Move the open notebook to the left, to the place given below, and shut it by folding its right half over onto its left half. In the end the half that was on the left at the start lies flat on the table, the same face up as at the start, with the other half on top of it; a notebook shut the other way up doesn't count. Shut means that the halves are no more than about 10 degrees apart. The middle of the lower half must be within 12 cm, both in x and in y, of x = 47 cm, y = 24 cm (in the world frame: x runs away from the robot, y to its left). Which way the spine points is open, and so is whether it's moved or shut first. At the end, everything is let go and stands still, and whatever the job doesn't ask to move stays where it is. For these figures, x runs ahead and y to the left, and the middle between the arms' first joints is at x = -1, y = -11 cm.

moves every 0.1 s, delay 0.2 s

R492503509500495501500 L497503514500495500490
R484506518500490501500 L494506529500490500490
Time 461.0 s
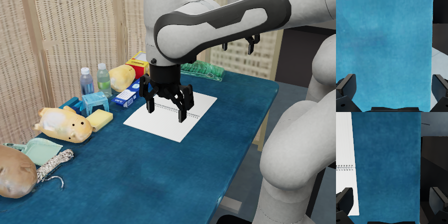C533 R564634553504600498588496452085e665547496 L502633446502600500586498449085e602546386

R477510527499485501500 L491509542500485500492
R473514533499483500500 L490513552499483499490
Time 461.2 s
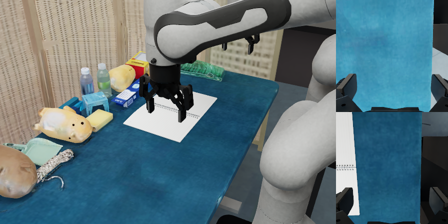C533 R563634554502600499589498454085e664546496 L501633447501600500587500451075e602546387

R470517536499482499500 L488516556499482497490
R469518537499482499500 L487518557499482496491
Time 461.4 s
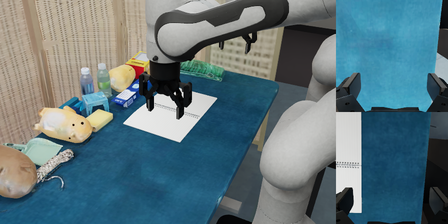C533 R560634557500600499592499461085e661545498 L500633453499600501591502458074e599545389

R469519536499481499500 L486519556499482496490
R470519536500481499500 L485519556500481496490
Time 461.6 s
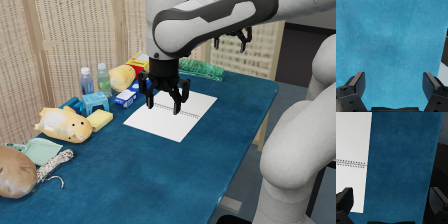C533 R556636562499600498595500469085e656542502 L499635460499600500594501466065e595543393

R471518536500481499500 L486519555500481497492
R471519536500481499500 L487520555500481497490
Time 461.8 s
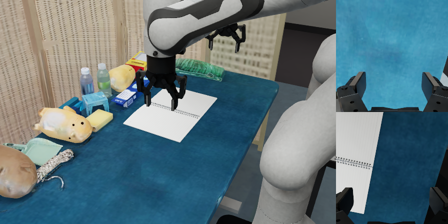C533 R552639566499600497597501478085e650540507 L497637468499600500597501475055e589541398

R472519535500481499500 L487520554500481497490
R471520535500481499500 L487521553500481497491
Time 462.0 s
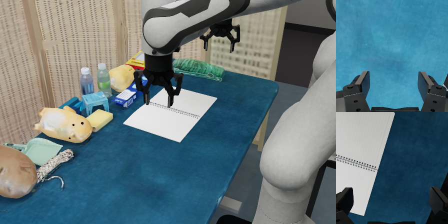C533 R548641571498600497599501486085e644539511 L495639475499600500599501484054e584539402

R471522534500482500500 L486522553500481497490
R470523533500482500500 L485523552500481497491
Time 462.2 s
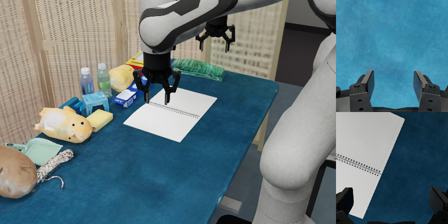C533 R544643575498600497600502495085e639539514 L494641482499600500600501493045e579539406

R470524531499482501500 L483524551499482498492
R470525530498482501500 L482525549499482498490
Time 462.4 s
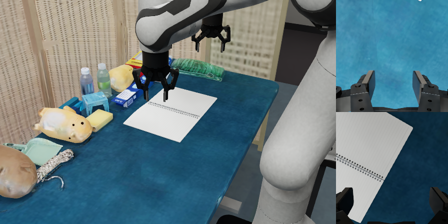C533 R541646580498600498600502504085e633539517 L493643490500600501600500502036e573539410

R470525529498482501500 L481526548498482499490
R470526530498482501500 L481527548498482499491
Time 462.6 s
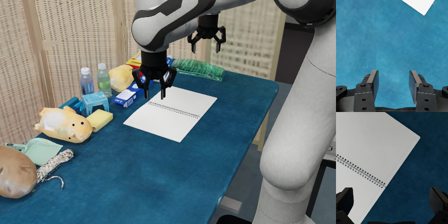C533 R537649584498600498599502513085e627539520 L492646497500600502599499511034e567539414

R470527529498482502500 L482528548498482499490
R470528529498482502500 L483530549498482499490
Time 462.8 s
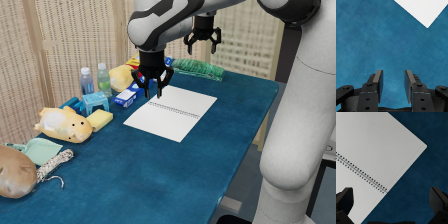C533 R534652588497600497598503522085e621540523 L490649503501600501598499520026e561540418

R471529529499483502500 L484531550499482500492
R472531530499483501500 L485532550499482500490
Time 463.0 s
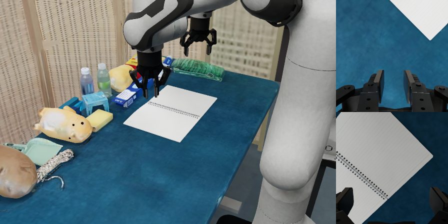C533 R530655591497600496595505531085e616541526 L488652509501600501596499529016e556542422

R473532530499483501500 L486533550499483500490
R474532530499482501500 L486534549498483500491
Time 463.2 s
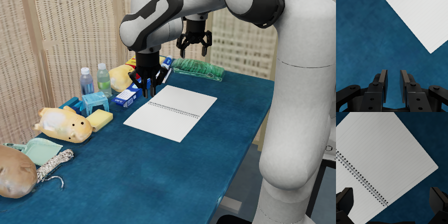C533 R526659595496600496592505539085e610543529 L486655515501600502593499538015e550545426

R475534530499482502500 L485535547498483500494
R476535529498482502500 L484537546498482500494
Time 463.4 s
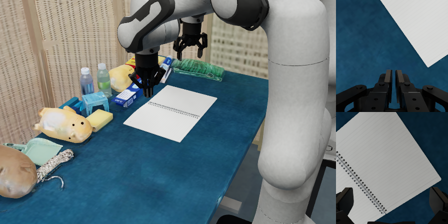C533 R523663598496600495588505547085e605546532 L485659522501600502589499546006e545547430

R476535527498483502500 L483538545498482500500
R476536526498483502500 L483540544498482501500
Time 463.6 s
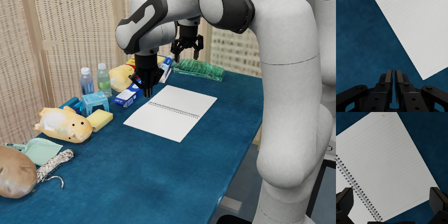C533 R521666601496600495585506553085e601548534 L485662526501600501586498551003e542550434

R475537525498483503500 L483541543498482501500
R475538524498482503500 L484542542498482501500
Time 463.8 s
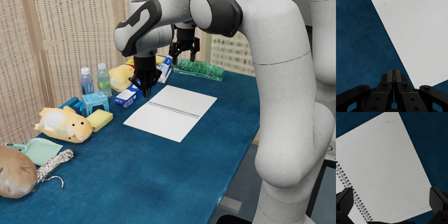C533 R518671606496600494579507561085e596552538 L483667534502600501579498561001e537555439

R476539523498482503500 L484544541499482501499
R477540522498483503500 L484545540499482502499
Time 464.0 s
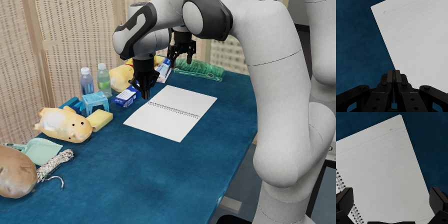C533 R515676609496600493573508568085e592556541 L482672539502600501574498568001e534560444

R478541522498483503500 L484546539498482502499
R479542521498483504500 L484547537498482502499
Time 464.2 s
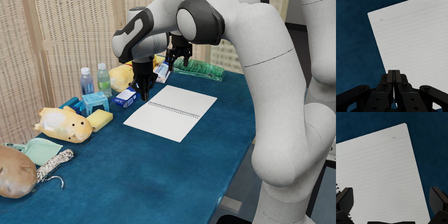C533 R512681611496600492567508574085e589559544 L480677544502600501567497574001e532565449

R480542520498482504500 L485549536498483502499
R481541518498483504500 L485547534498483502499
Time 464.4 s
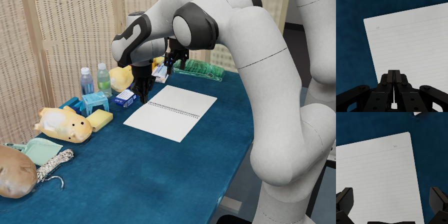C533 R510686614496600491560509579085e586564548 L479683549502600501560498580001e530570453

R484531514498488503500 L487538526498487502499
R487530510499493502500 L490535517498492502499
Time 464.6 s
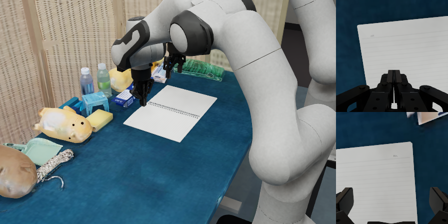C533 R508692616496599490553510584085e583568551 L478689553502600501553498585001e529576458

R491528506499496502500 L492531510498496502499
R493522503499498502500 L493525505499498502499
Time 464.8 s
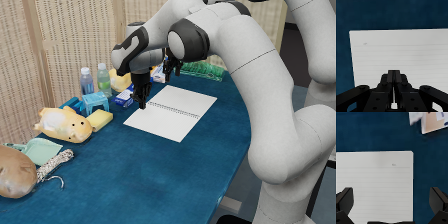C533 R507696618496599490549511586085e582571553 L477694557502600501549498587001e528581461

R495521502 L494522503
R496520502 L494520503
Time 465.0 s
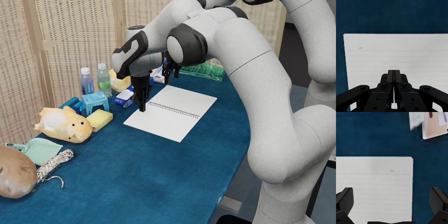C533 R506699618496599490548511587085e580574554 L477697557502600501548499588001e527583462

R496516503 L495516503
R496515502 L495516503
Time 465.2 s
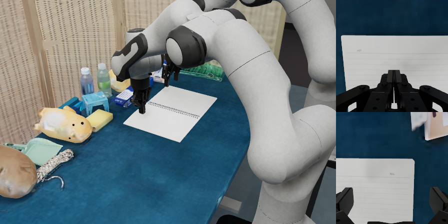C533 R506702618496599490548511587085e580575555 L477699557502600501548498588001e527584462

R496514502 L495516503
R496511502 L495514503
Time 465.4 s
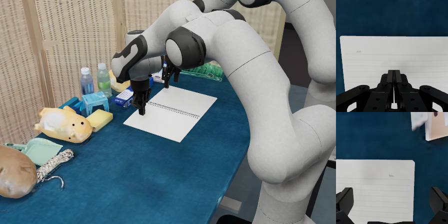C533 R506703618496599490548511587085e579576555 L477700557502600501548498588001e527585462

R496511502 L496515503
R496511502 L496516504
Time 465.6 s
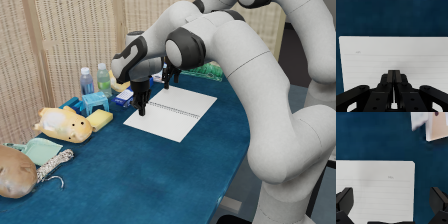C533 R506704618496599490548511587085e579576556 L476701557502600501548498588001e527586463

R496510502 L496517504
R496510502 L495518504
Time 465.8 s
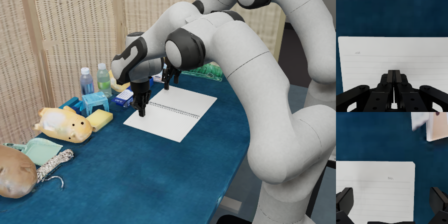C533 R506705618496599490548511587085e579577556 L477702557502600501548498588001e527586463

R496509502 L495516503
R496507502 L495513503
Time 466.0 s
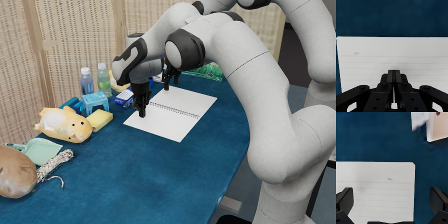C533 R506706618496599490548511587085e579577556 L477703557502600501548498588001e526587463

R496506502 L495511503
R496506502 L495509503
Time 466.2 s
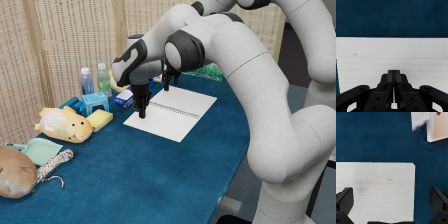C533 R506706618496599490548511587085e579577556 L477704557502600501548498588001e526587463

R496506501 L495509503
R497506501 L496509503
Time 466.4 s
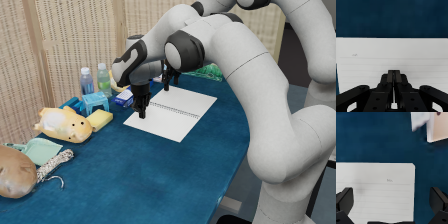C533 R506706618496599490548511587085e579578556 L476704557502600501548498588001e526587464

R497506501 L496509503
R497506501 L496509503
R497506501 L496509502
R497506501 L497509502
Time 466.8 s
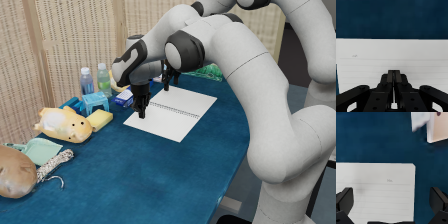C533 R506706618496599490548511587085e579578556 L476704557502600501548498588001e526588464

R497505502 L497509502
R498504502 L497509502
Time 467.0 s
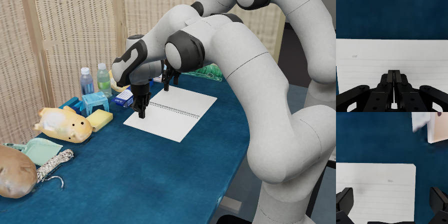C533 R506707618495599489548512587085e579578556 L476705557501600501548498588001e526588464

R498502501 L497509502
L497509502
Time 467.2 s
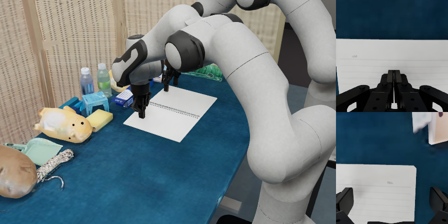C533 R505707618495599489547512587085e579578557 L476705557501600501548498588001e526588464

L497509502
L497509502
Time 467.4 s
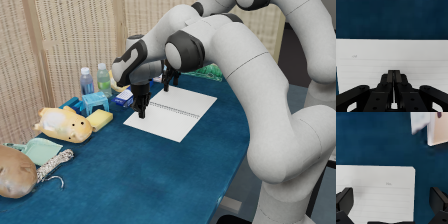C533 R505707619494599489547512587085e579579557 L476705557501600501548499588001e527588464

L497509501
L498509500
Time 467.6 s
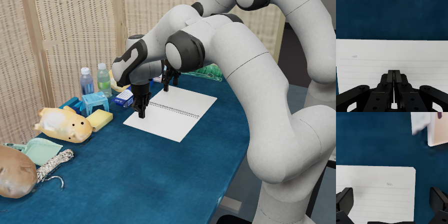C533 R505707619494599489547512587085e579579557 L476705558500600501547499588001e527588464

L498509500
L498509500
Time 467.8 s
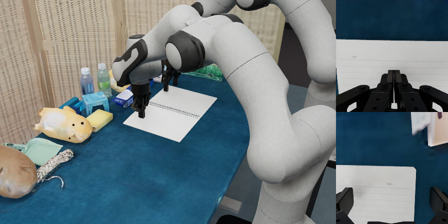C533 R505707618494599489547513587085e579579557 L476705558500600501547499588001e527588464

R497502497 L498509500
R495504493 L498509500
R493504491 L498509500
R491504489 L498509500
R491504488 L498509500
R491504488 L498509500
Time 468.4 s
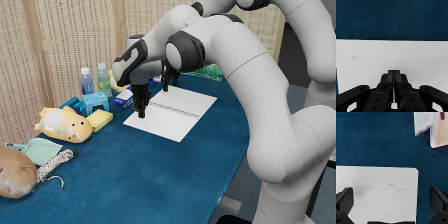C533 R504707618494599489547513587085e578579557 L476705558500600501547499588001e527588464

R492504488 L498509500
R492504488 L498509500
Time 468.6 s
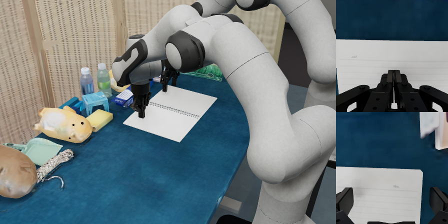C533 R503707617494599488546513588085e578579557 L476705558500600501547499588001e527588464

R493503489 L498509500
R494502489 L498509500
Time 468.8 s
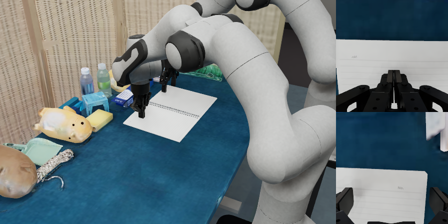C533 R502707616493599488546513588085e578579557 L476705558500600501547499588001e527588464

R494500490 L498509500
R494499489 L498509500
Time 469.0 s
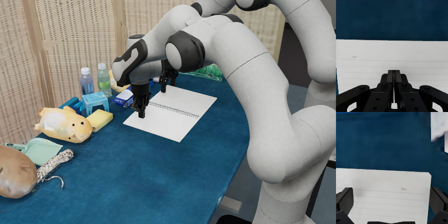C533 R502707616493599488546513588085e578579556 L476705558500600501547499588001e527588464

R494497489 L498509500
R494496488 L498509500
R494492488 L498509500
R494489487499501500500 L498509500
R494480487494502502500 L499509500
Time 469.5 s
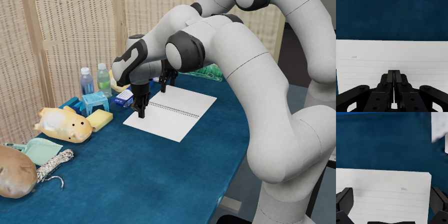C533 R502707616493599489546513588085e578579556 L476705558500600501547500588001e527588464

R494471486490502504500 L499509500
R495460484484501507500 L500509500
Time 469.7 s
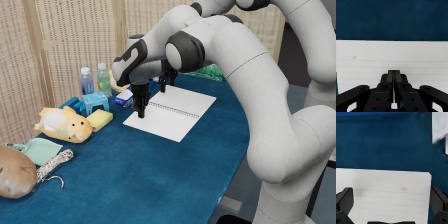C533 R501707616493599488546514588085e578579556 L476705558500600500547500588001e527588464

R496451482480500509500 L501509500
R495444478478499510500 L501509499
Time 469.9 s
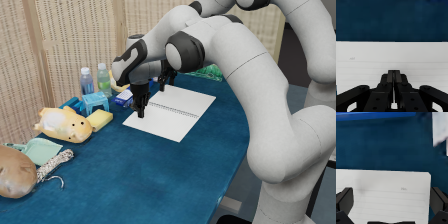C533 R500704615490598483547520586085e580578558 L475705558500600500547500588001e527589464

R493440474477499511500 L501509499
R491440469476499511500 L501509499
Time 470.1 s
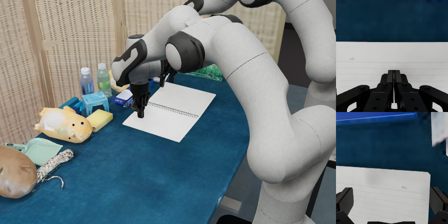C533 R500698615484595474546531584085e583577560 L475705558500600500547500588001e527589464

R488441465475499512500 L501509500
R487446462475498512500 L502509500
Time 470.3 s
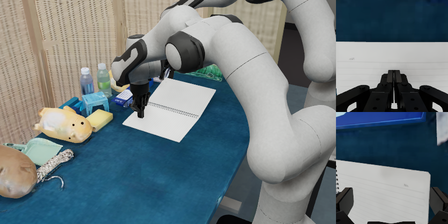C533 R499690614478591464543542580085e587575563 L475705558500600500547500588001e527589464

R486451460475498512500 L502509500
R486456458475498511500 L502509500
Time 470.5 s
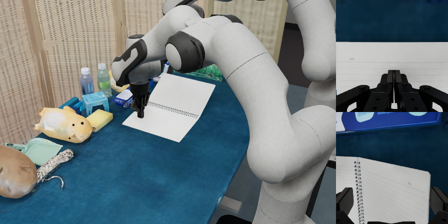C533 R498681612472584454540554574085e590574564 L475705558500600500547500588001e527589464

R486460458475498511500 L502509500
R488465462476498510500 L502509500
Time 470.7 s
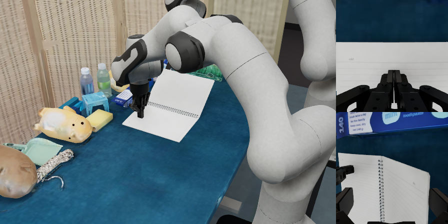C533 R495674607466576444536565567085e592574566 L475705558500600500547500588001e527589464

R490469466477497510500 L502509500
R491476468478497509500 L502508500
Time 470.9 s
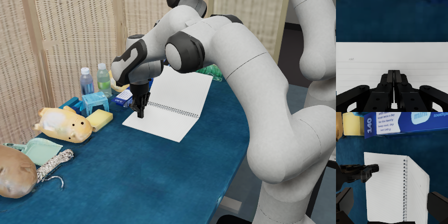C533 R492668602462566435531575558085e594574567 L475705558500600500547500588001e527589464

R491481469478498509500 L502509500
R493488473481498507500 L502509500
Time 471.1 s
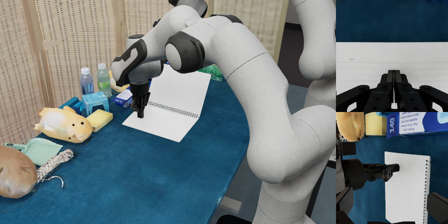C533 R490663598458556429526583550085e595575569 L475705558500600500547500588001e527589464

R496492478485498505500 L502509500
R499494483488497503500 L502509500
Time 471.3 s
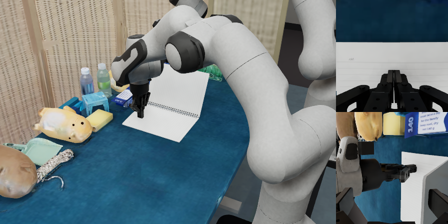C533 R488661594455546423521589541085e595577571 L475705558500600500547500588001e527589464

R500494485490497503500 L502509500
R500495486489497503500 L502508500
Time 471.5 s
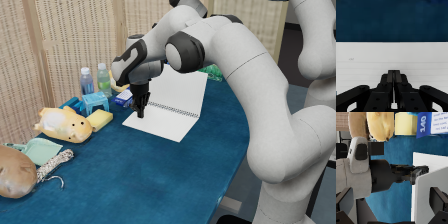C533 R487661593454542421519591537085e595578572 L475705558500600500547500588001e527589464

R500496486488498504500 L502509500
R502498487489498503500 L502509500
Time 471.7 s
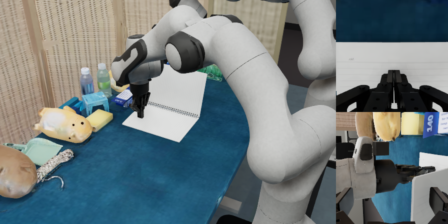C533 R486660591454536419516593532085e595580573 L475705558500600500547500588001e527589464

R503499490492498502500 L502508500
R505499492495497500500 L502509500
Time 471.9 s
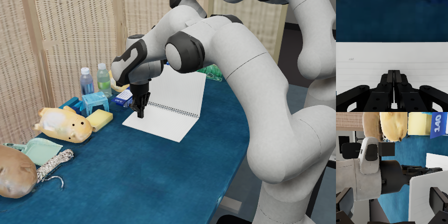C533 R486660590453532418514595528085e595581574 L475705558500600500547500588001e527589464

R505497493497497499500 L502509500
R505496493498497498500 L502509500
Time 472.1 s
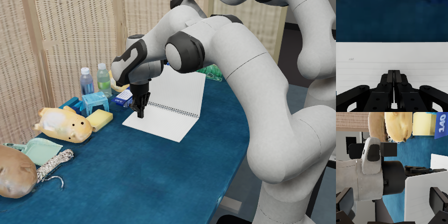C533 R486661590452527417512596525085e595583575 L475705558500600500547500588001e527589464

R505496492498497498500 L502509500
R505497492498497498500 L502509500
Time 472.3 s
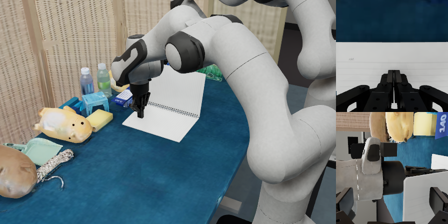C533 R486660590452527417511596525085e595584575 L475705558500600500547500588001e527589464

R506497492498497498500 L502508500
R506498492498497497500 L502509500
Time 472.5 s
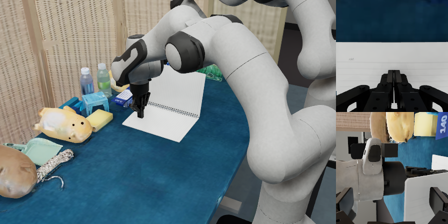C533 R485660590452527417511596525085e595584575 L475705558500600500547500588001e527589464

R506498492498497497500 L502509500
R506498492498497497500 L502509500
R506498492498497497500 L502509500
R506498492498497497500 L502509500
R505499493498498497500 L502509500
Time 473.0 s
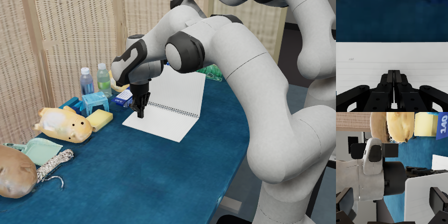C533 R486660589452527416511596524085e595584575 L475705558500600500547500588001e527589464

R504500495499498497500 L502509500
R504501497 L502509500
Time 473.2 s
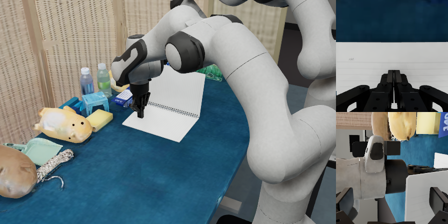C533 R486659588453526416511597523085e595584575 L475705558500600500547500588001e527589464

R503502497 L502509500
R503502498 L502509500
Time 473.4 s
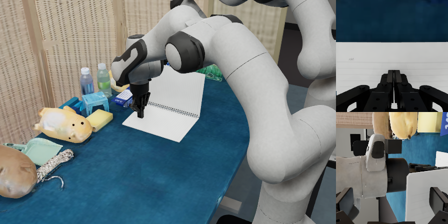C533 R486659588453525415511597523085e595584575 L475705558500600500547500588001e527589464

R503502498 L502509500
R503502498 L502508500
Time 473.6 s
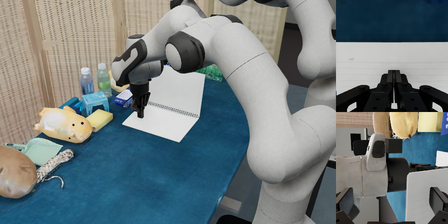C533 R486659588453525415511597523085e595584575 L475705558500600500547500588001e527589464

R503502498 L502509500
R503502498 L502509500
R503502498 L502509500
R503502498 L502509500
R503502499 L502509500
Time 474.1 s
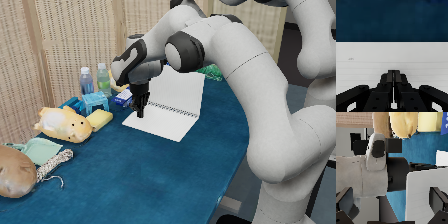C533 R486659588453525415511597522085e595584575 L475705558500600500547500588001e527589464

R502502499 L502509500
R502502499 L502509500
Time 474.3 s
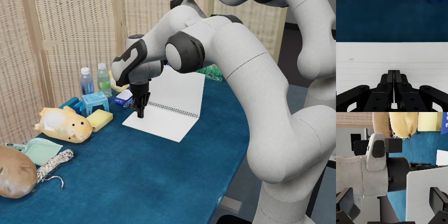C533 R486659588454525415512597522085e595584575 L475705558500600500547500588001e527589464

R501501499 L502509500
L502509500
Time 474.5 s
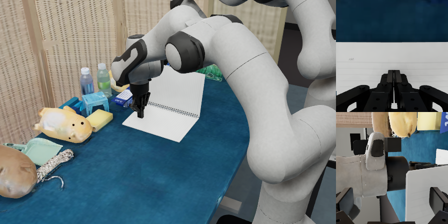C533 R487659588454525415512597522085e595584575 L475705558500600500547500588001e527589464

L502508500
L502508500
L502509500
L504494498499499499514
L507479497499499499508
L509465496499498499507
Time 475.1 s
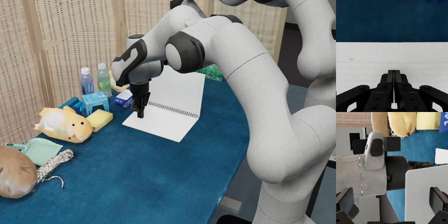C533 R487660588454526415513597523085e595584575 L475705558500600500547500588002e527589464

L513451494499499499508
L517439492499499499512
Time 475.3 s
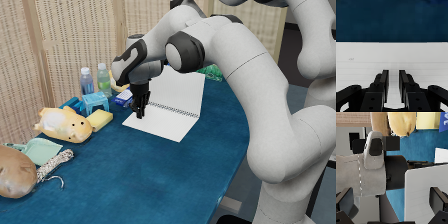C533 R487660588455526415513597523085e595584575 L475704559499600501547500588009e527588464

L521432489499499499510
L521445486
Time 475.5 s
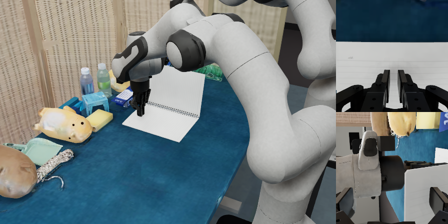C533 R487660587455526415513597523085e595584575 L475700559499600501547500588016e528587464

L528450485498499497513
L533453485498499497513
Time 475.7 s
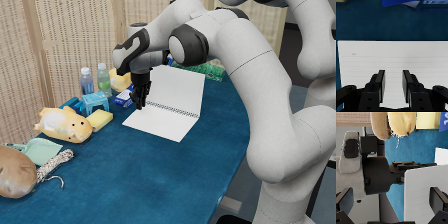C533 R487660587455526415513597523085e595584575 L476690561497600501546500589021e530582463

L538452488498499497512
L535459488498499496500
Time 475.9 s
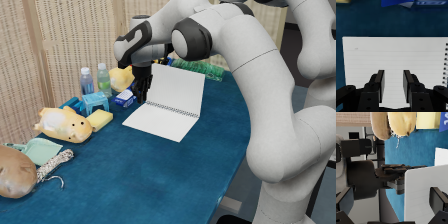C533 R487659588455526415513597523085e595584575 L478685561497600501546501589034e532579462

L538457490498499496512
L539456491498499496511
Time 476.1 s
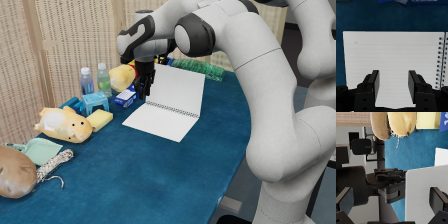C533 R487659588455526415513596523085e595583575 L481680562496600500546501589034e533576461

L543454493498499496510
L538461491498499496500
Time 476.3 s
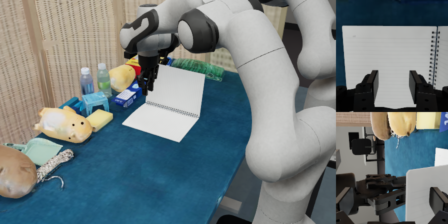C533 R487659588455526415513596523085e595583575 L484676563496600500546502589046e536574461

L540460493498500496509
L541460495498500496509
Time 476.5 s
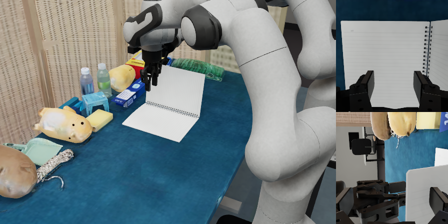C533 R487659588455526415513596523085e595583575 L488671564495600499546503589046e538572460

L543457498498499496508
L536464496498499496500
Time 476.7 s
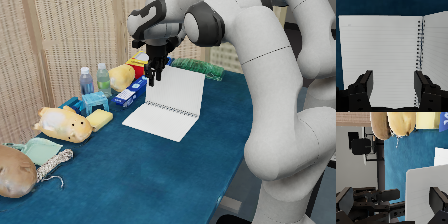C533 R487659588455526415513596523085e595583575 L492668565495600499546503589055e540570460

L537467503497499497500
L539472510497500497500
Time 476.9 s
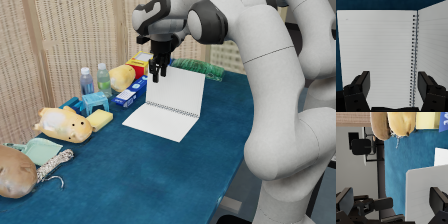C533 R487659588455526415513596523085e595583575 L495665566495600498546504589055e541569460

L541474516496500497500
L540485524496500498500
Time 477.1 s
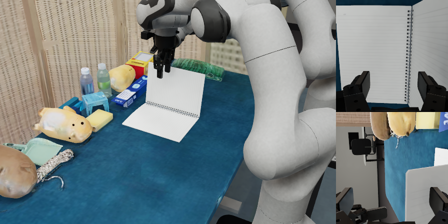C533 R487659588455526415513596523085e595583575 L500660568495600497546505589055e543568460

L537497530496500499500
L527505526496500499500
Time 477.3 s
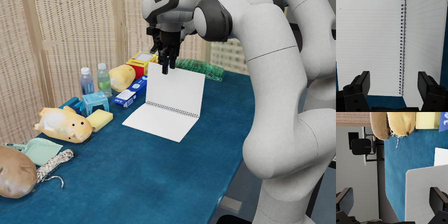C533 R487659588455527415513596523085e595583575 L506657571495600496546506589055e545570462

L515520517496500499500
L506531508497500499500
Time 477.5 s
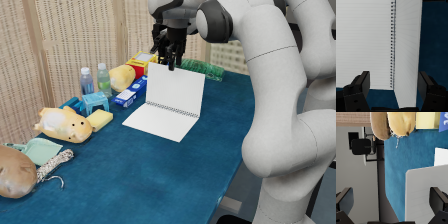C533 R487659588455527415513596523085e595583575 L512658576495600494546507589055e547573466

L500523501
L498513497499500500479
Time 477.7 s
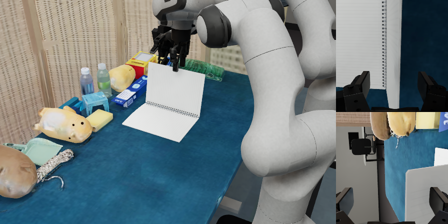C533 R487659588455527415513596523085e595583575 L514664579496600493546508589055e547577469

L498501497500500500479
L498492495500500500460
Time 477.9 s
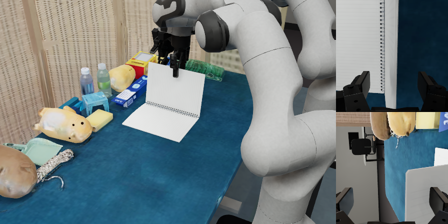C533 R487659588455527415513596523085e595583575 L513670579496600492545509589053e546580471

L498488492500500500463
R507496513502501500500 L498488489500500500467
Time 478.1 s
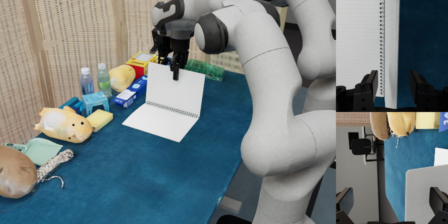C533 R487659588455527415513596523085e595583575 L513671579496600492545509589033e546581471

R514492526503501499500 L497488487500501500483
R514491527503500499500 L500489488501501499495
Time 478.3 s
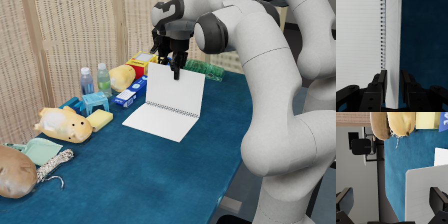C533 R487659588455527415513596523085e595583575 L512670578495599491545510589005e546581471

R518486534504500498500 L502490487
R521484536504499497500 L502490485
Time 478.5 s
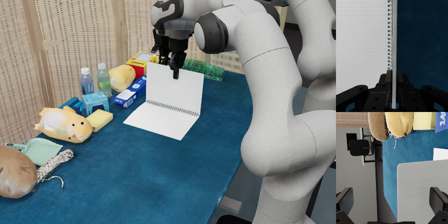C533 R489659592454530416514596526085e596583575 L511670578495600492545510589004e546581471

R520485535504499497500 L502490485
R523484536505499496500 L501478484499501499496
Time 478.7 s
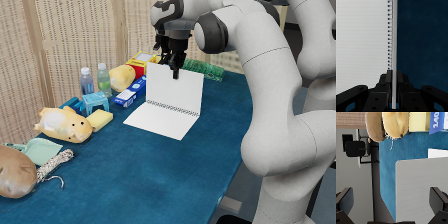C533 R491657597454532417516595529085e597583576 L511670578495600492545510589004e546581471

R524484537507499496500 L501465484497501500496
R525484536507499495500 L501456484496501501496
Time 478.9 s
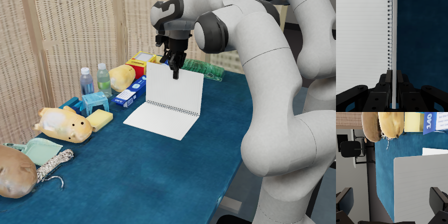C533 R494655602455536418517593532085e598582576 L511670578495600492545510589004e546580470

R528483535509499494500 L501443483494501501496
R531483533511499493500 L501435484494501502496
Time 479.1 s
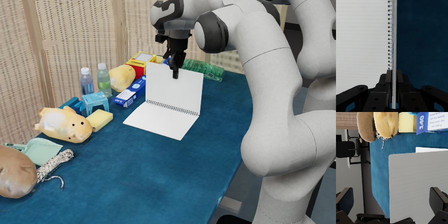C533 R498654608456541420520591536085e599582576 L510668577495599491544511589004e546580470

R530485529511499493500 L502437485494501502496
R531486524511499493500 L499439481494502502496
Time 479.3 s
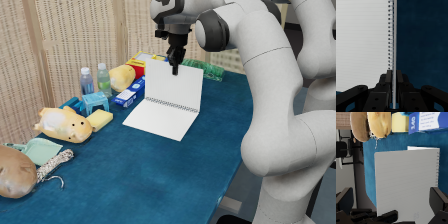C533 R501652613457547423523588541085e600580576 L510661576494599488544513589004e547579470

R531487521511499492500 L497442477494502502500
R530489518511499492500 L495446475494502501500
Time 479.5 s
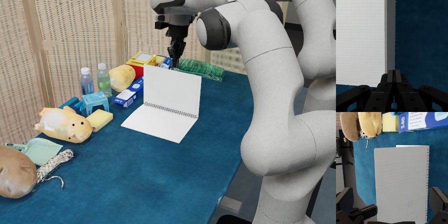C533 R506650618459554427526584547085e601578575 L510653576492599486543516589001e548578469

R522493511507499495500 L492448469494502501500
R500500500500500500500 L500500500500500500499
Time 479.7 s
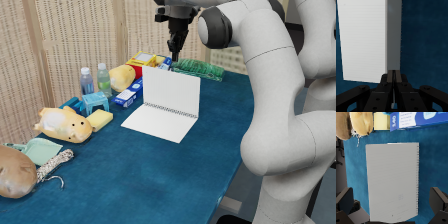C533 R510648622461560430529580553085e602576574 L509647574491598484542518589001e548577469

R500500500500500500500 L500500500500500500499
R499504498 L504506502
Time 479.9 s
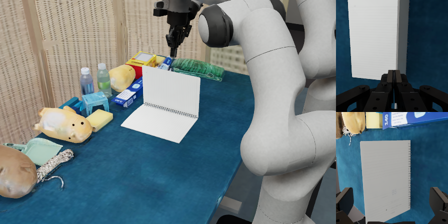C533 R512645623462563432530578556085e603574573 L507642572490598483542519589001e548576469

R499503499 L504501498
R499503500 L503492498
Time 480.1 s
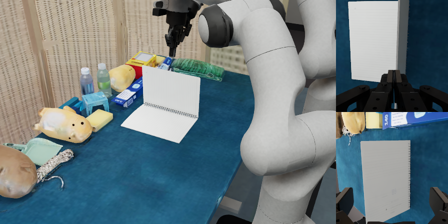C533 R512646623462563432530578556085e603574573 L507646573490598483541520589001e548577469

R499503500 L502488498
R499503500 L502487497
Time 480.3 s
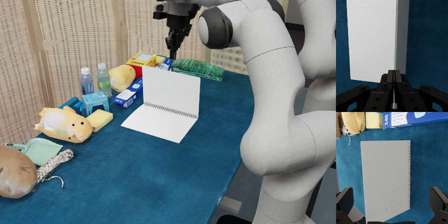C533 R512646623462563432530578556085e603574573 L507647573490598483541520589001e548578470

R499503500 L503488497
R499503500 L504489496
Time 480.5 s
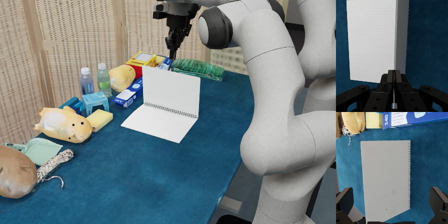C533 R512646623462563432530578556085e603574573 L507647573489598483541520589001e548578470

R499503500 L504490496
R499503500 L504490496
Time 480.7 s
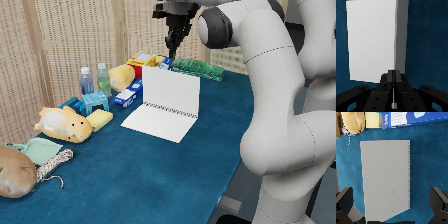C533 R512646623462563432530578556085e603574573 L507647573489598483541520589001e548578470

R499503500 L504493495503501496540
R499502500 L505497493506502493540
R499501500 L506506491509502491539
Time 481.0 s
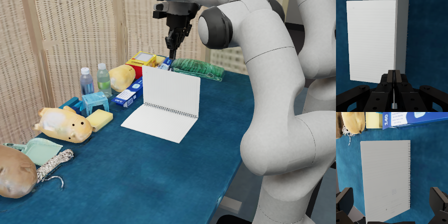C533 R512646623462563432530578556085e603574573 L507647573489598483541520589002e548578470

L508514485511502489526
L511520480510503488514
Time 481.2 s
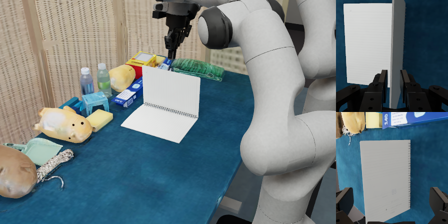C533 R511647623462563432530578555085e602575573 L505648576490599488541515590028e547577469

R501499502 L514521476509503489500
R501499502 L517516476506503490500
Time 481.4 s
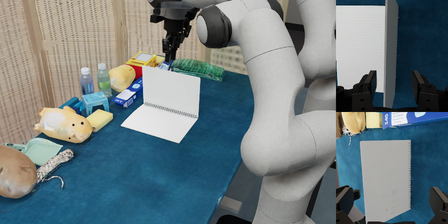C533 R511647623462562432530578555085e602575573 L504652577492599492542510590041e547576468

L518512478504503492500
L518507481502503493500
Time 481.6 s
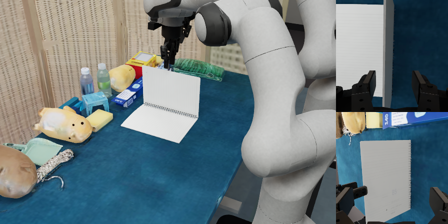C533 R511647623462562432530578555085e603575573 L504659575495600498542504590042e545573465

L517503484502503494500
L516501485502503494500
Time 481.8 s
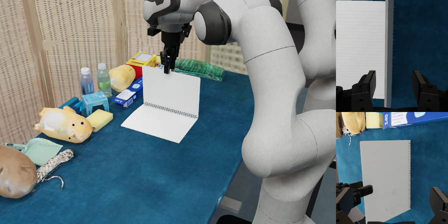C533 R511647623462562432530578555085e603575573 L504662574496600498543503590042e545572465

L515499486502502495500
L514497486501502495500
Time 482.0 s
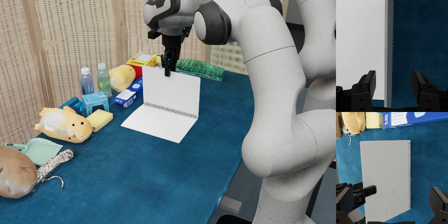C533 R511647623462562432530578555085e603575573 L505665574496600499543503590042e545572465

L513497486501502495500
L512497487501502495500
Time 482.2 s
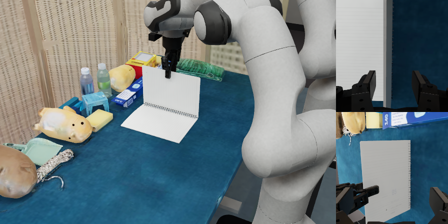C533 R511646623462562432530578555085e603575573 L505666574496600499543503590042e545572465

L512497488501502495500
L511495488501502495460
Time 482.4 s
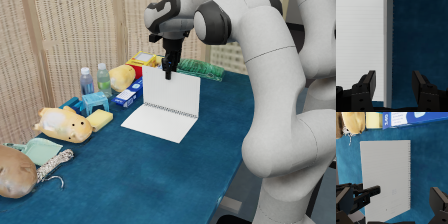C533 R511646623462562432530578555085e603575573 L506667574496600499544503590042e545572465

L511494489501502495460
L510492490501502495461
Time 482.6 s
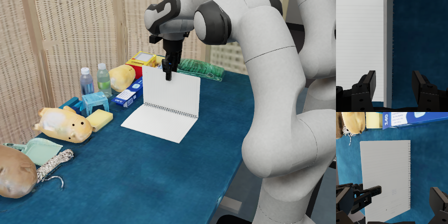C533 R511646623462562432530578555085e603575573 L506668573496600498544503590039e545572465

L510491490501502495476
L510491490501502495491
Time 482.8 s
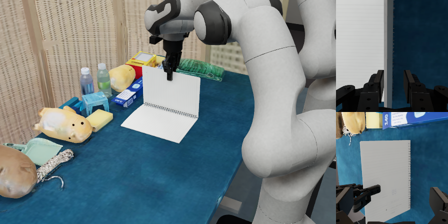C533 R511646623462563432530578555085e603575573 L506668573496600498544503590009e545572465

L510491490501501495500
L510491490501501495500
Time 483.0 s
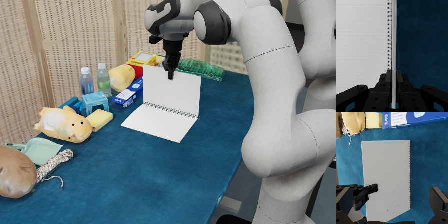C533 R511646623462563432530578555085e603575573 L506668573496600498544503590004e545572464

L510491490501501495500
L511492490501501495496
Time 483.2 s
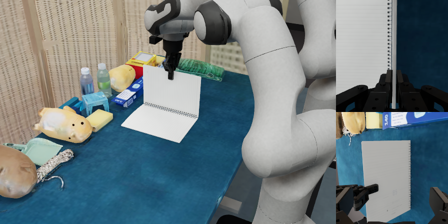C533 R511646623462563432530578555085e603575573 L506668573497600499544503590004e545572464

L511492490501502496496
L511492490501502496496
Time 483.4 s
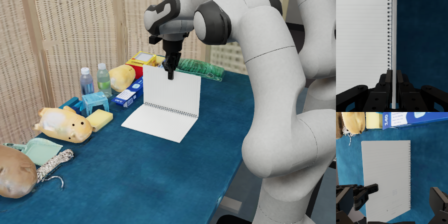C533 R511646623462563432530578555085e603575573 L506668573497600499544502590004e545572464

L511492490501502496496
L511492490501502496496
L511492490501501496496
L509493489500501496496
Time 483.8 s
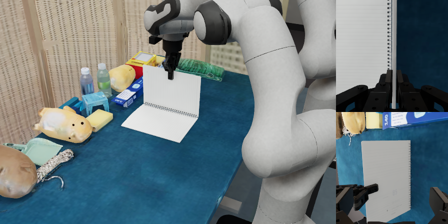C533 R511646623462563432530578555085e603575573 L506668573498600499544502590004e545572464

L506495490
L505499491
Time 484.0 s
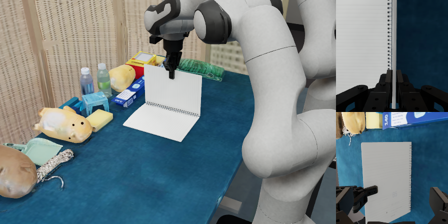C533 R511646623462563432530578555085e603575573 L507666573499600501545500589004e545571463

L505501492
L505502492
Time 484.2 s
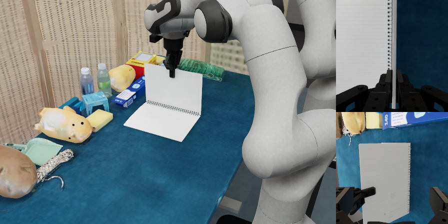C533 R511646623462563432530578555085e603575573 L507665573500600501545499589004e545570463

L504502493
L504502493
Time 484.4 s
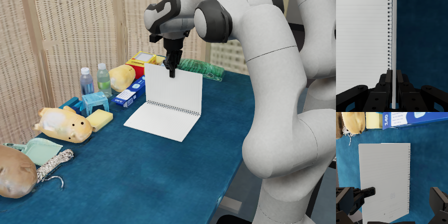C533 R511646623462563432530578555085e603575573 L507666572500600501545500589004e545570462

L504501493
L504501493
L504501493
L504501493
L504501493
L503501493
L502500494
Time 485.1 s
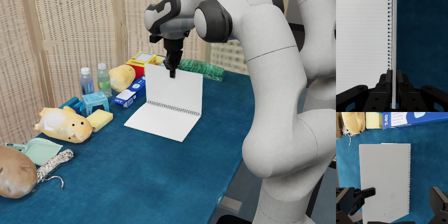C533 R511646623462563432530578555085e603575573 L508666572500600501545499589004e545570462

L501500496
L501499497
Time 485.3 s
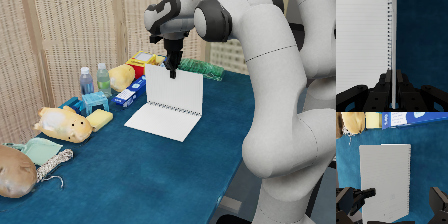C533 R511646623462563432530578555085e603575573 L508666571501600500545499589004e545569462

hold
hold
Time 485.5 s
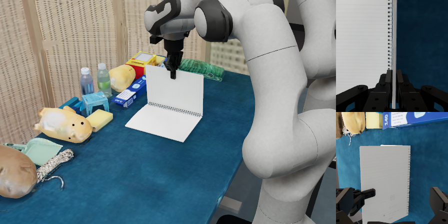C533 R511646623462563432530578555085e603575573 L508666571501600500545500589004e545569462

hold
hold
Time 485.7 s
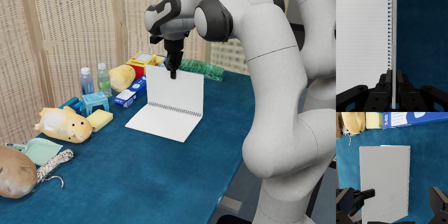C533 R511646623462563432530578555085e603575573 L508666571501600500545500589004e545569462

hold
L499491493501500502496
L497481485502500504496
L493478472502500504496
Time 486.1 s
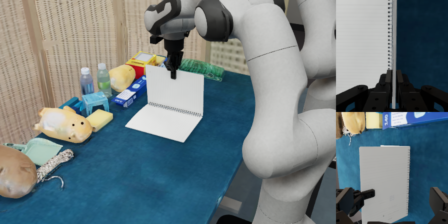C533 R511646623462563432530578555085e603575573 L509666570501600500545500589004e545568461

L488478461502500504496
L488485466501500503496
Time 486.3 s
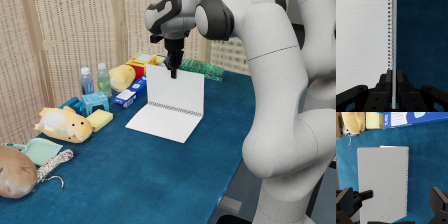C533 R511646623462563432530578555085e603575573 L509663568500600500545500589004e546566459

L485493462
L484498461
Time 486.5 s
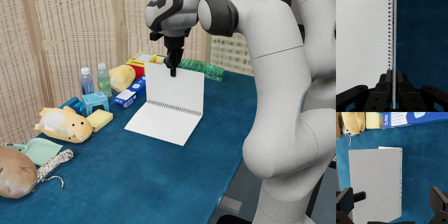C533 R511646623462563432530578555085e603575573 L508660564500600500545500589004e547562456

L485502463
L484502459
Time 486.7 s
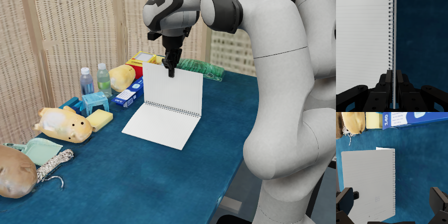C533 R511646623462563432530578555085e603575573 L505658557499600500545501589004e547558451

L483500457503500501496
L482499456503500501496
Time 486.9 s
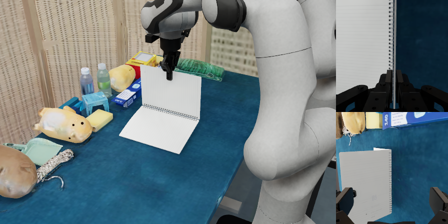C533 R511646623462563432530578555085e603575573 L504659551499600499545501589004e548555448

L481498454503500501496
L481498453503500501496
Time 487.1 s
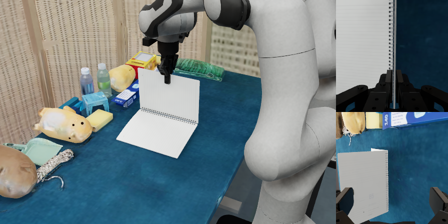C533 R511646623462563432530578555085e603575573 L502659545500600500545500589004e548553444

L482498453503500502496
L487498467503500502496
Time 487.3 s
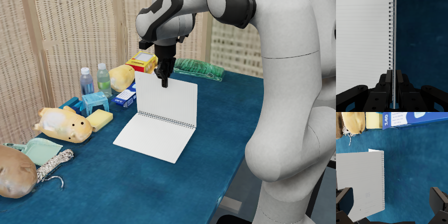C533 R511646623462563432530578555085e603575573 L499659538500600500545500589004e549550440

L487497467503500502496
L486497466503500501496
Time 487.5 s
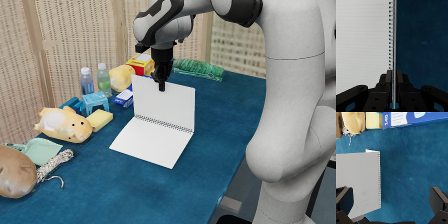C533 R511646623462563432530578555085e603575573 L497660533500600500545500589004e550549437

L483498462504500501496
L485498470503500501496
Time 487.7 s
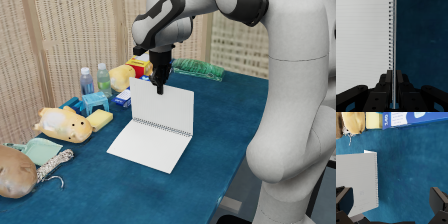C533 R511646623462563432530578555085e603575573 L496659526500600501545499589004e552546433

L484497467503500502496
L484497466503500502496
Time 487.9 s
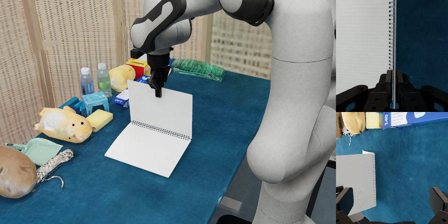C533 R511646623462563432530578555085e603575573 L494660520501600501545498589004e553545430

L482497462504500502496
L485497471504500501496
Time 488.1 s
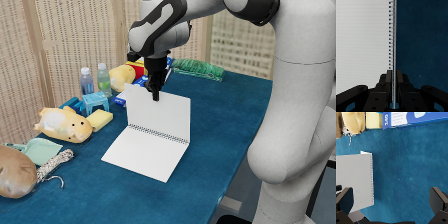C533 R511646623462563432529578555085e603575573 L492660515501600502546498589004e554544427

L484496468504500501496
L483496466504500501496
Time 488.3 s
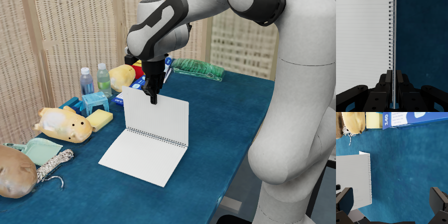C533 R511646623462563432529578555085e603575573 L490660509501600502546497589004e555543425

L481496461504500502496
L484497470503500502496
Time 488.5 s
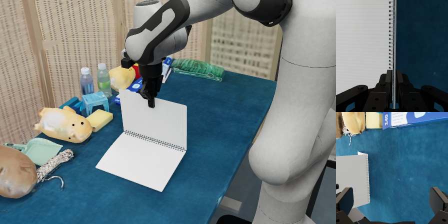C533 R511646623462563432529578555085e603575573 L489660506502600503546496589004e556542423

L484496468503500502496
L483496467504500502496
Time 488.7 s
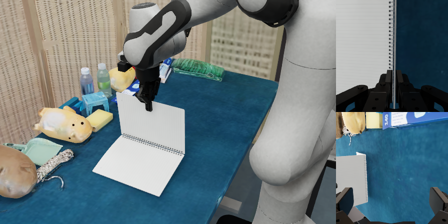C533 R511646623462563432529578555085e603575573 L487660500502600504546496589004e557541420

L481496463504500501496
L483496471504500502496
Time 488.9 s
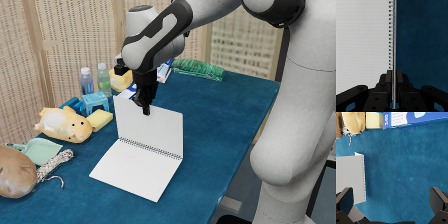C533 R511646623462563432529578555085e603575573 L485660494502600504546495589004e558541417

L482496468504500502496
L482497467504500502496
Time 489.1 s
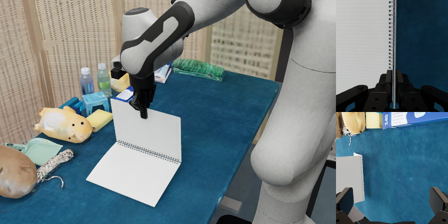C533 R511646623462563432529578555085e603575573 L483660487503600505546494589004e559540415

L481497463505500501496
L483497472504500501496
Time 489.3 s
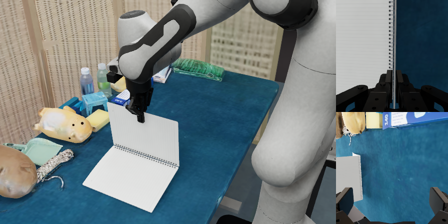C533 R511646623462563432529578555085e603575573 L482660483503600506546493589004e560540413

L482497469504500501496
L481498467505500501496
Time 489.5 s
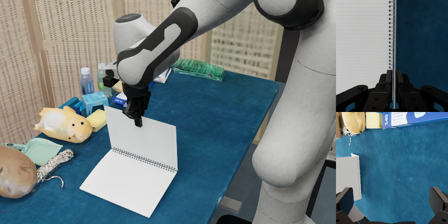C533 R511646623462563432529578555085e603575573 L480660477504600508546491588004e561540412

L480498463505500501496
L477500458506499500496
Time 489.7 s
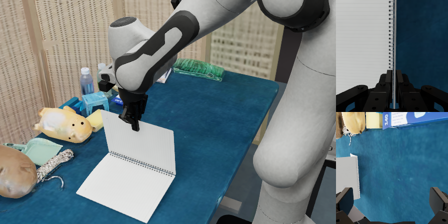C533 R511646623462563432529578555085e603575573 L478661472505599509546490588004e561539410

L476501456507499500496
L477501458507499500496
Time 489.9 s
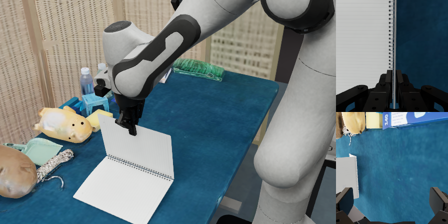C533 R511646623462563432529578555085e603575573 L476661466506599511546487588004e561539409

L477503459508500499496
L477505459510500498496
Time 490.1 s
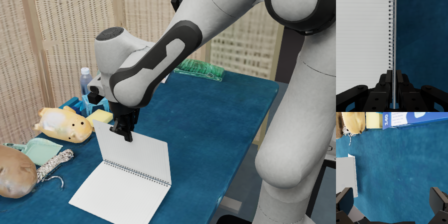C533 R511646623462563432529578555085e603575573 L473662459507599515545483588004e561539407

L479506464509500498496
L477510464512500495496
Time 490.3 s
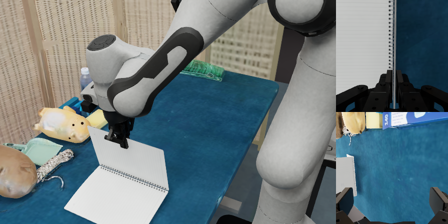C533 R511646623462563432529578555085e603575573 L471663453509598520545478587004e561539406

L475515464514500493496
L476516472511500494496
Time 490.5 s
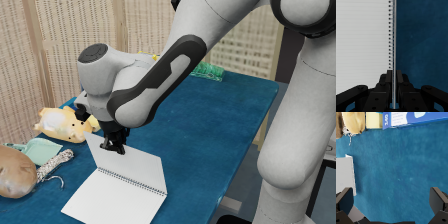C533 R511646623462563432529578555085e603575573 L470663448510596526544472585004e560539405

L471520471512500493496
L468521473515500491496
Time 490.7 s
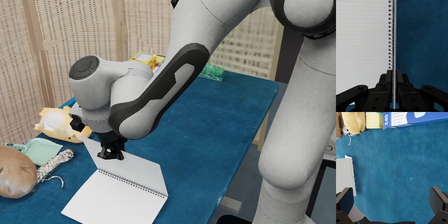C533 R511646623462563432529578555085e603575573 L470665442514593535543463582004e558540404

L467523474518501489496
L465526471519501488496
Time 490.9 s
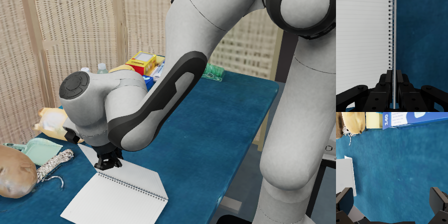C533 R511646623462563432529578555085e603575573 L469667439517589542541455579004e553541405

L464529470519501488496
L465532472519501488496
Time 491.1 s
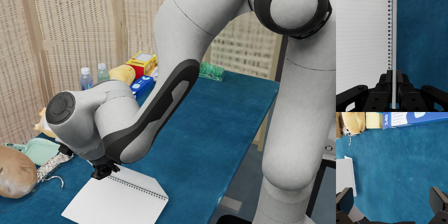C533 R511646623462563432529578555085e603575573 L467669436522582552538443573004e546543407

L466536471516502489515
L466539470512503490515
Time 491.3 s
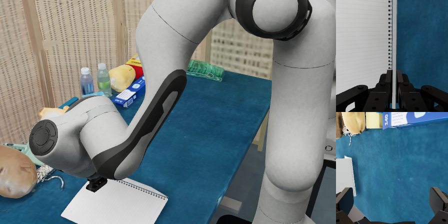C533 R511646623462563432529578555085e603575573 L465671433526576560535435568004e539545408

L468541471506504493534
L470542474502504495522
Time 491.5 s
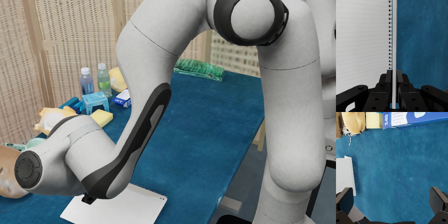C533 R511646623462563432529578555085e603575573 L462675428530567568531425559016e528551408

L473543479499504497526
L477543483498503498514
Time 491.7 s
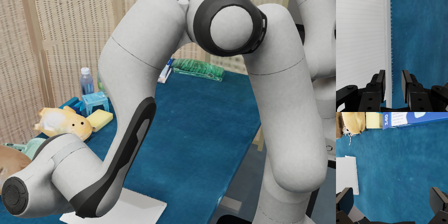C533 R511646623462563432529578555085e603575573 L459680424533564570529423557032e521556408

L479540483498503498514
L480537481498502499506
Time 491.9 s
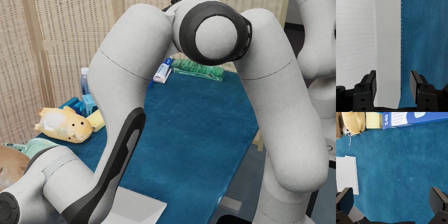C533 R511646623462563432529578555085e603575573 L457685422534564569529423556046e516561408

L478528477499502499511
L477521474498501499506
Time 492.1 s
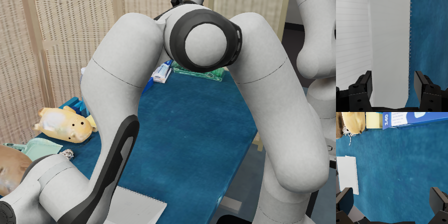C533 R511646623462563432529578555085e603575573 L456689420535564569529423557052e513564407

L477506474497501500517
L477495475495502501512
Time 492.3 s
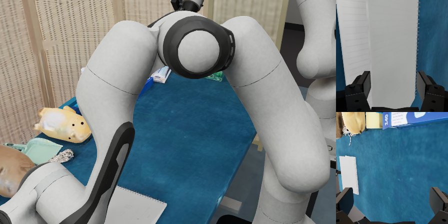C533 R511646623462563432529578555085e603575573 L455692417535563569529423556058e510566407

L482476480491502503521
L487461484488503504511
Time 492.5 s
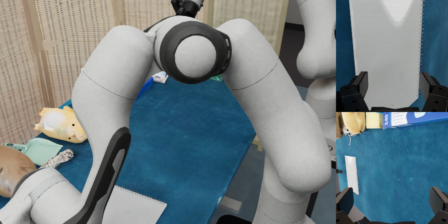C533 R511646623462563432529578555085e603575573 L452691415533564570529423557069e510567405

L494443488485503504514
L498430492482502504505
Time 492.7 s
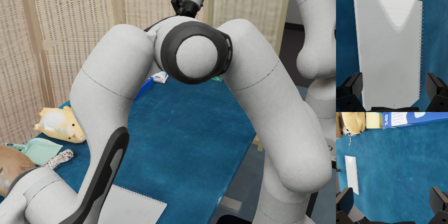C533 R511646623462563432529578555085e603575573 L450688413532565569531424558080e511565405

L502447495485501503500
L505469495488501502500
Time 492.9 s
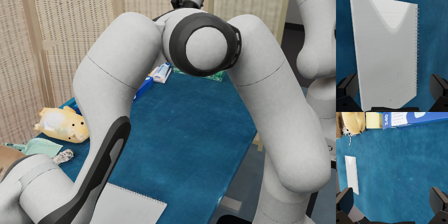C533 R511646623462563432529578555085e603575573 L448678412531570565534428561085e516560406

L506494493491500501500
L505510490492500499500
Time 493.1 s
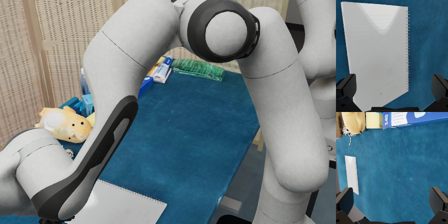C533 R511646623462563432529578555085e603575573 L448668413529573562535431563085e522555406

L503515489492501498500
L501513489492501498500
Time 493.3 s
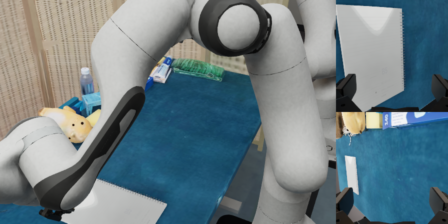C533 R511646623462563432529578555085e603575573 L449667414529573562535432564085e524553406

L498511489492501499500
L497510489492501499500
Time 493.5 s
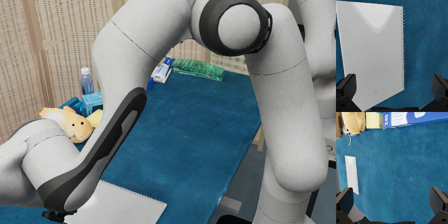C533 R511646623462563432529578555085e603575573 L450668414529573562535431564085e525553406

L497510489492501499500
L498510489492501499500
L498510489492501499500
L498510489492501499500
L497509489493501499500
L497509490493502499500
L497508491494501499500
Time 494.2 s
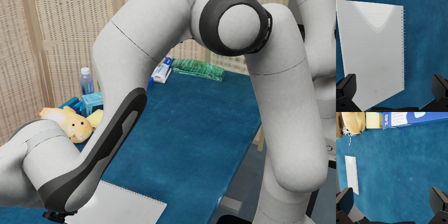C533 R511646623462563432529578555085e603575573 L450668413529573562535432565085e525553406

L497508492494501499500
L497508492494501499500
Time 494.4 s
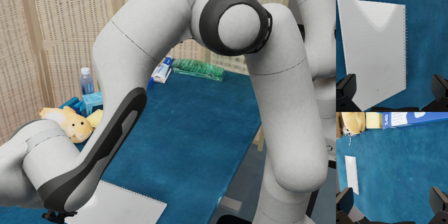C533 R511646623462563432529578555085e603575573 L450668413529574561535432565085e525553406

L497508492494501499500
L497507493494501499500
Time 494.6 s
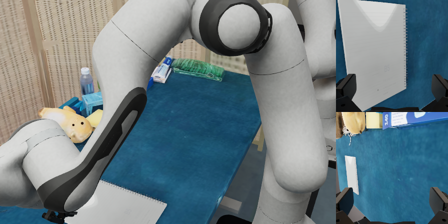C533 R511646623462563432529578555085e603575573 L450668413529574561535433565085e525553406

L498507493494501499500
L498507493495501499500
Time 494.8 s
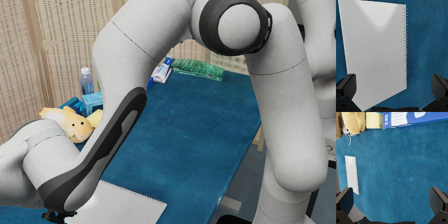C533 R511646623462563432529578555085e603575573 L450668413529574561535433565085e525553406

L498507492495501499500
L498507492495500499500
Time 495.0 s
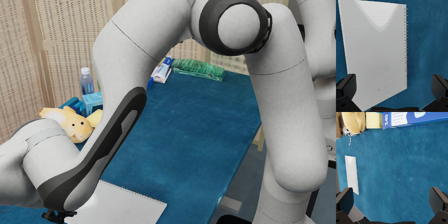C533 R511646623462563432529578555085e603575573 L450668413529574561536433565085e525553406

done
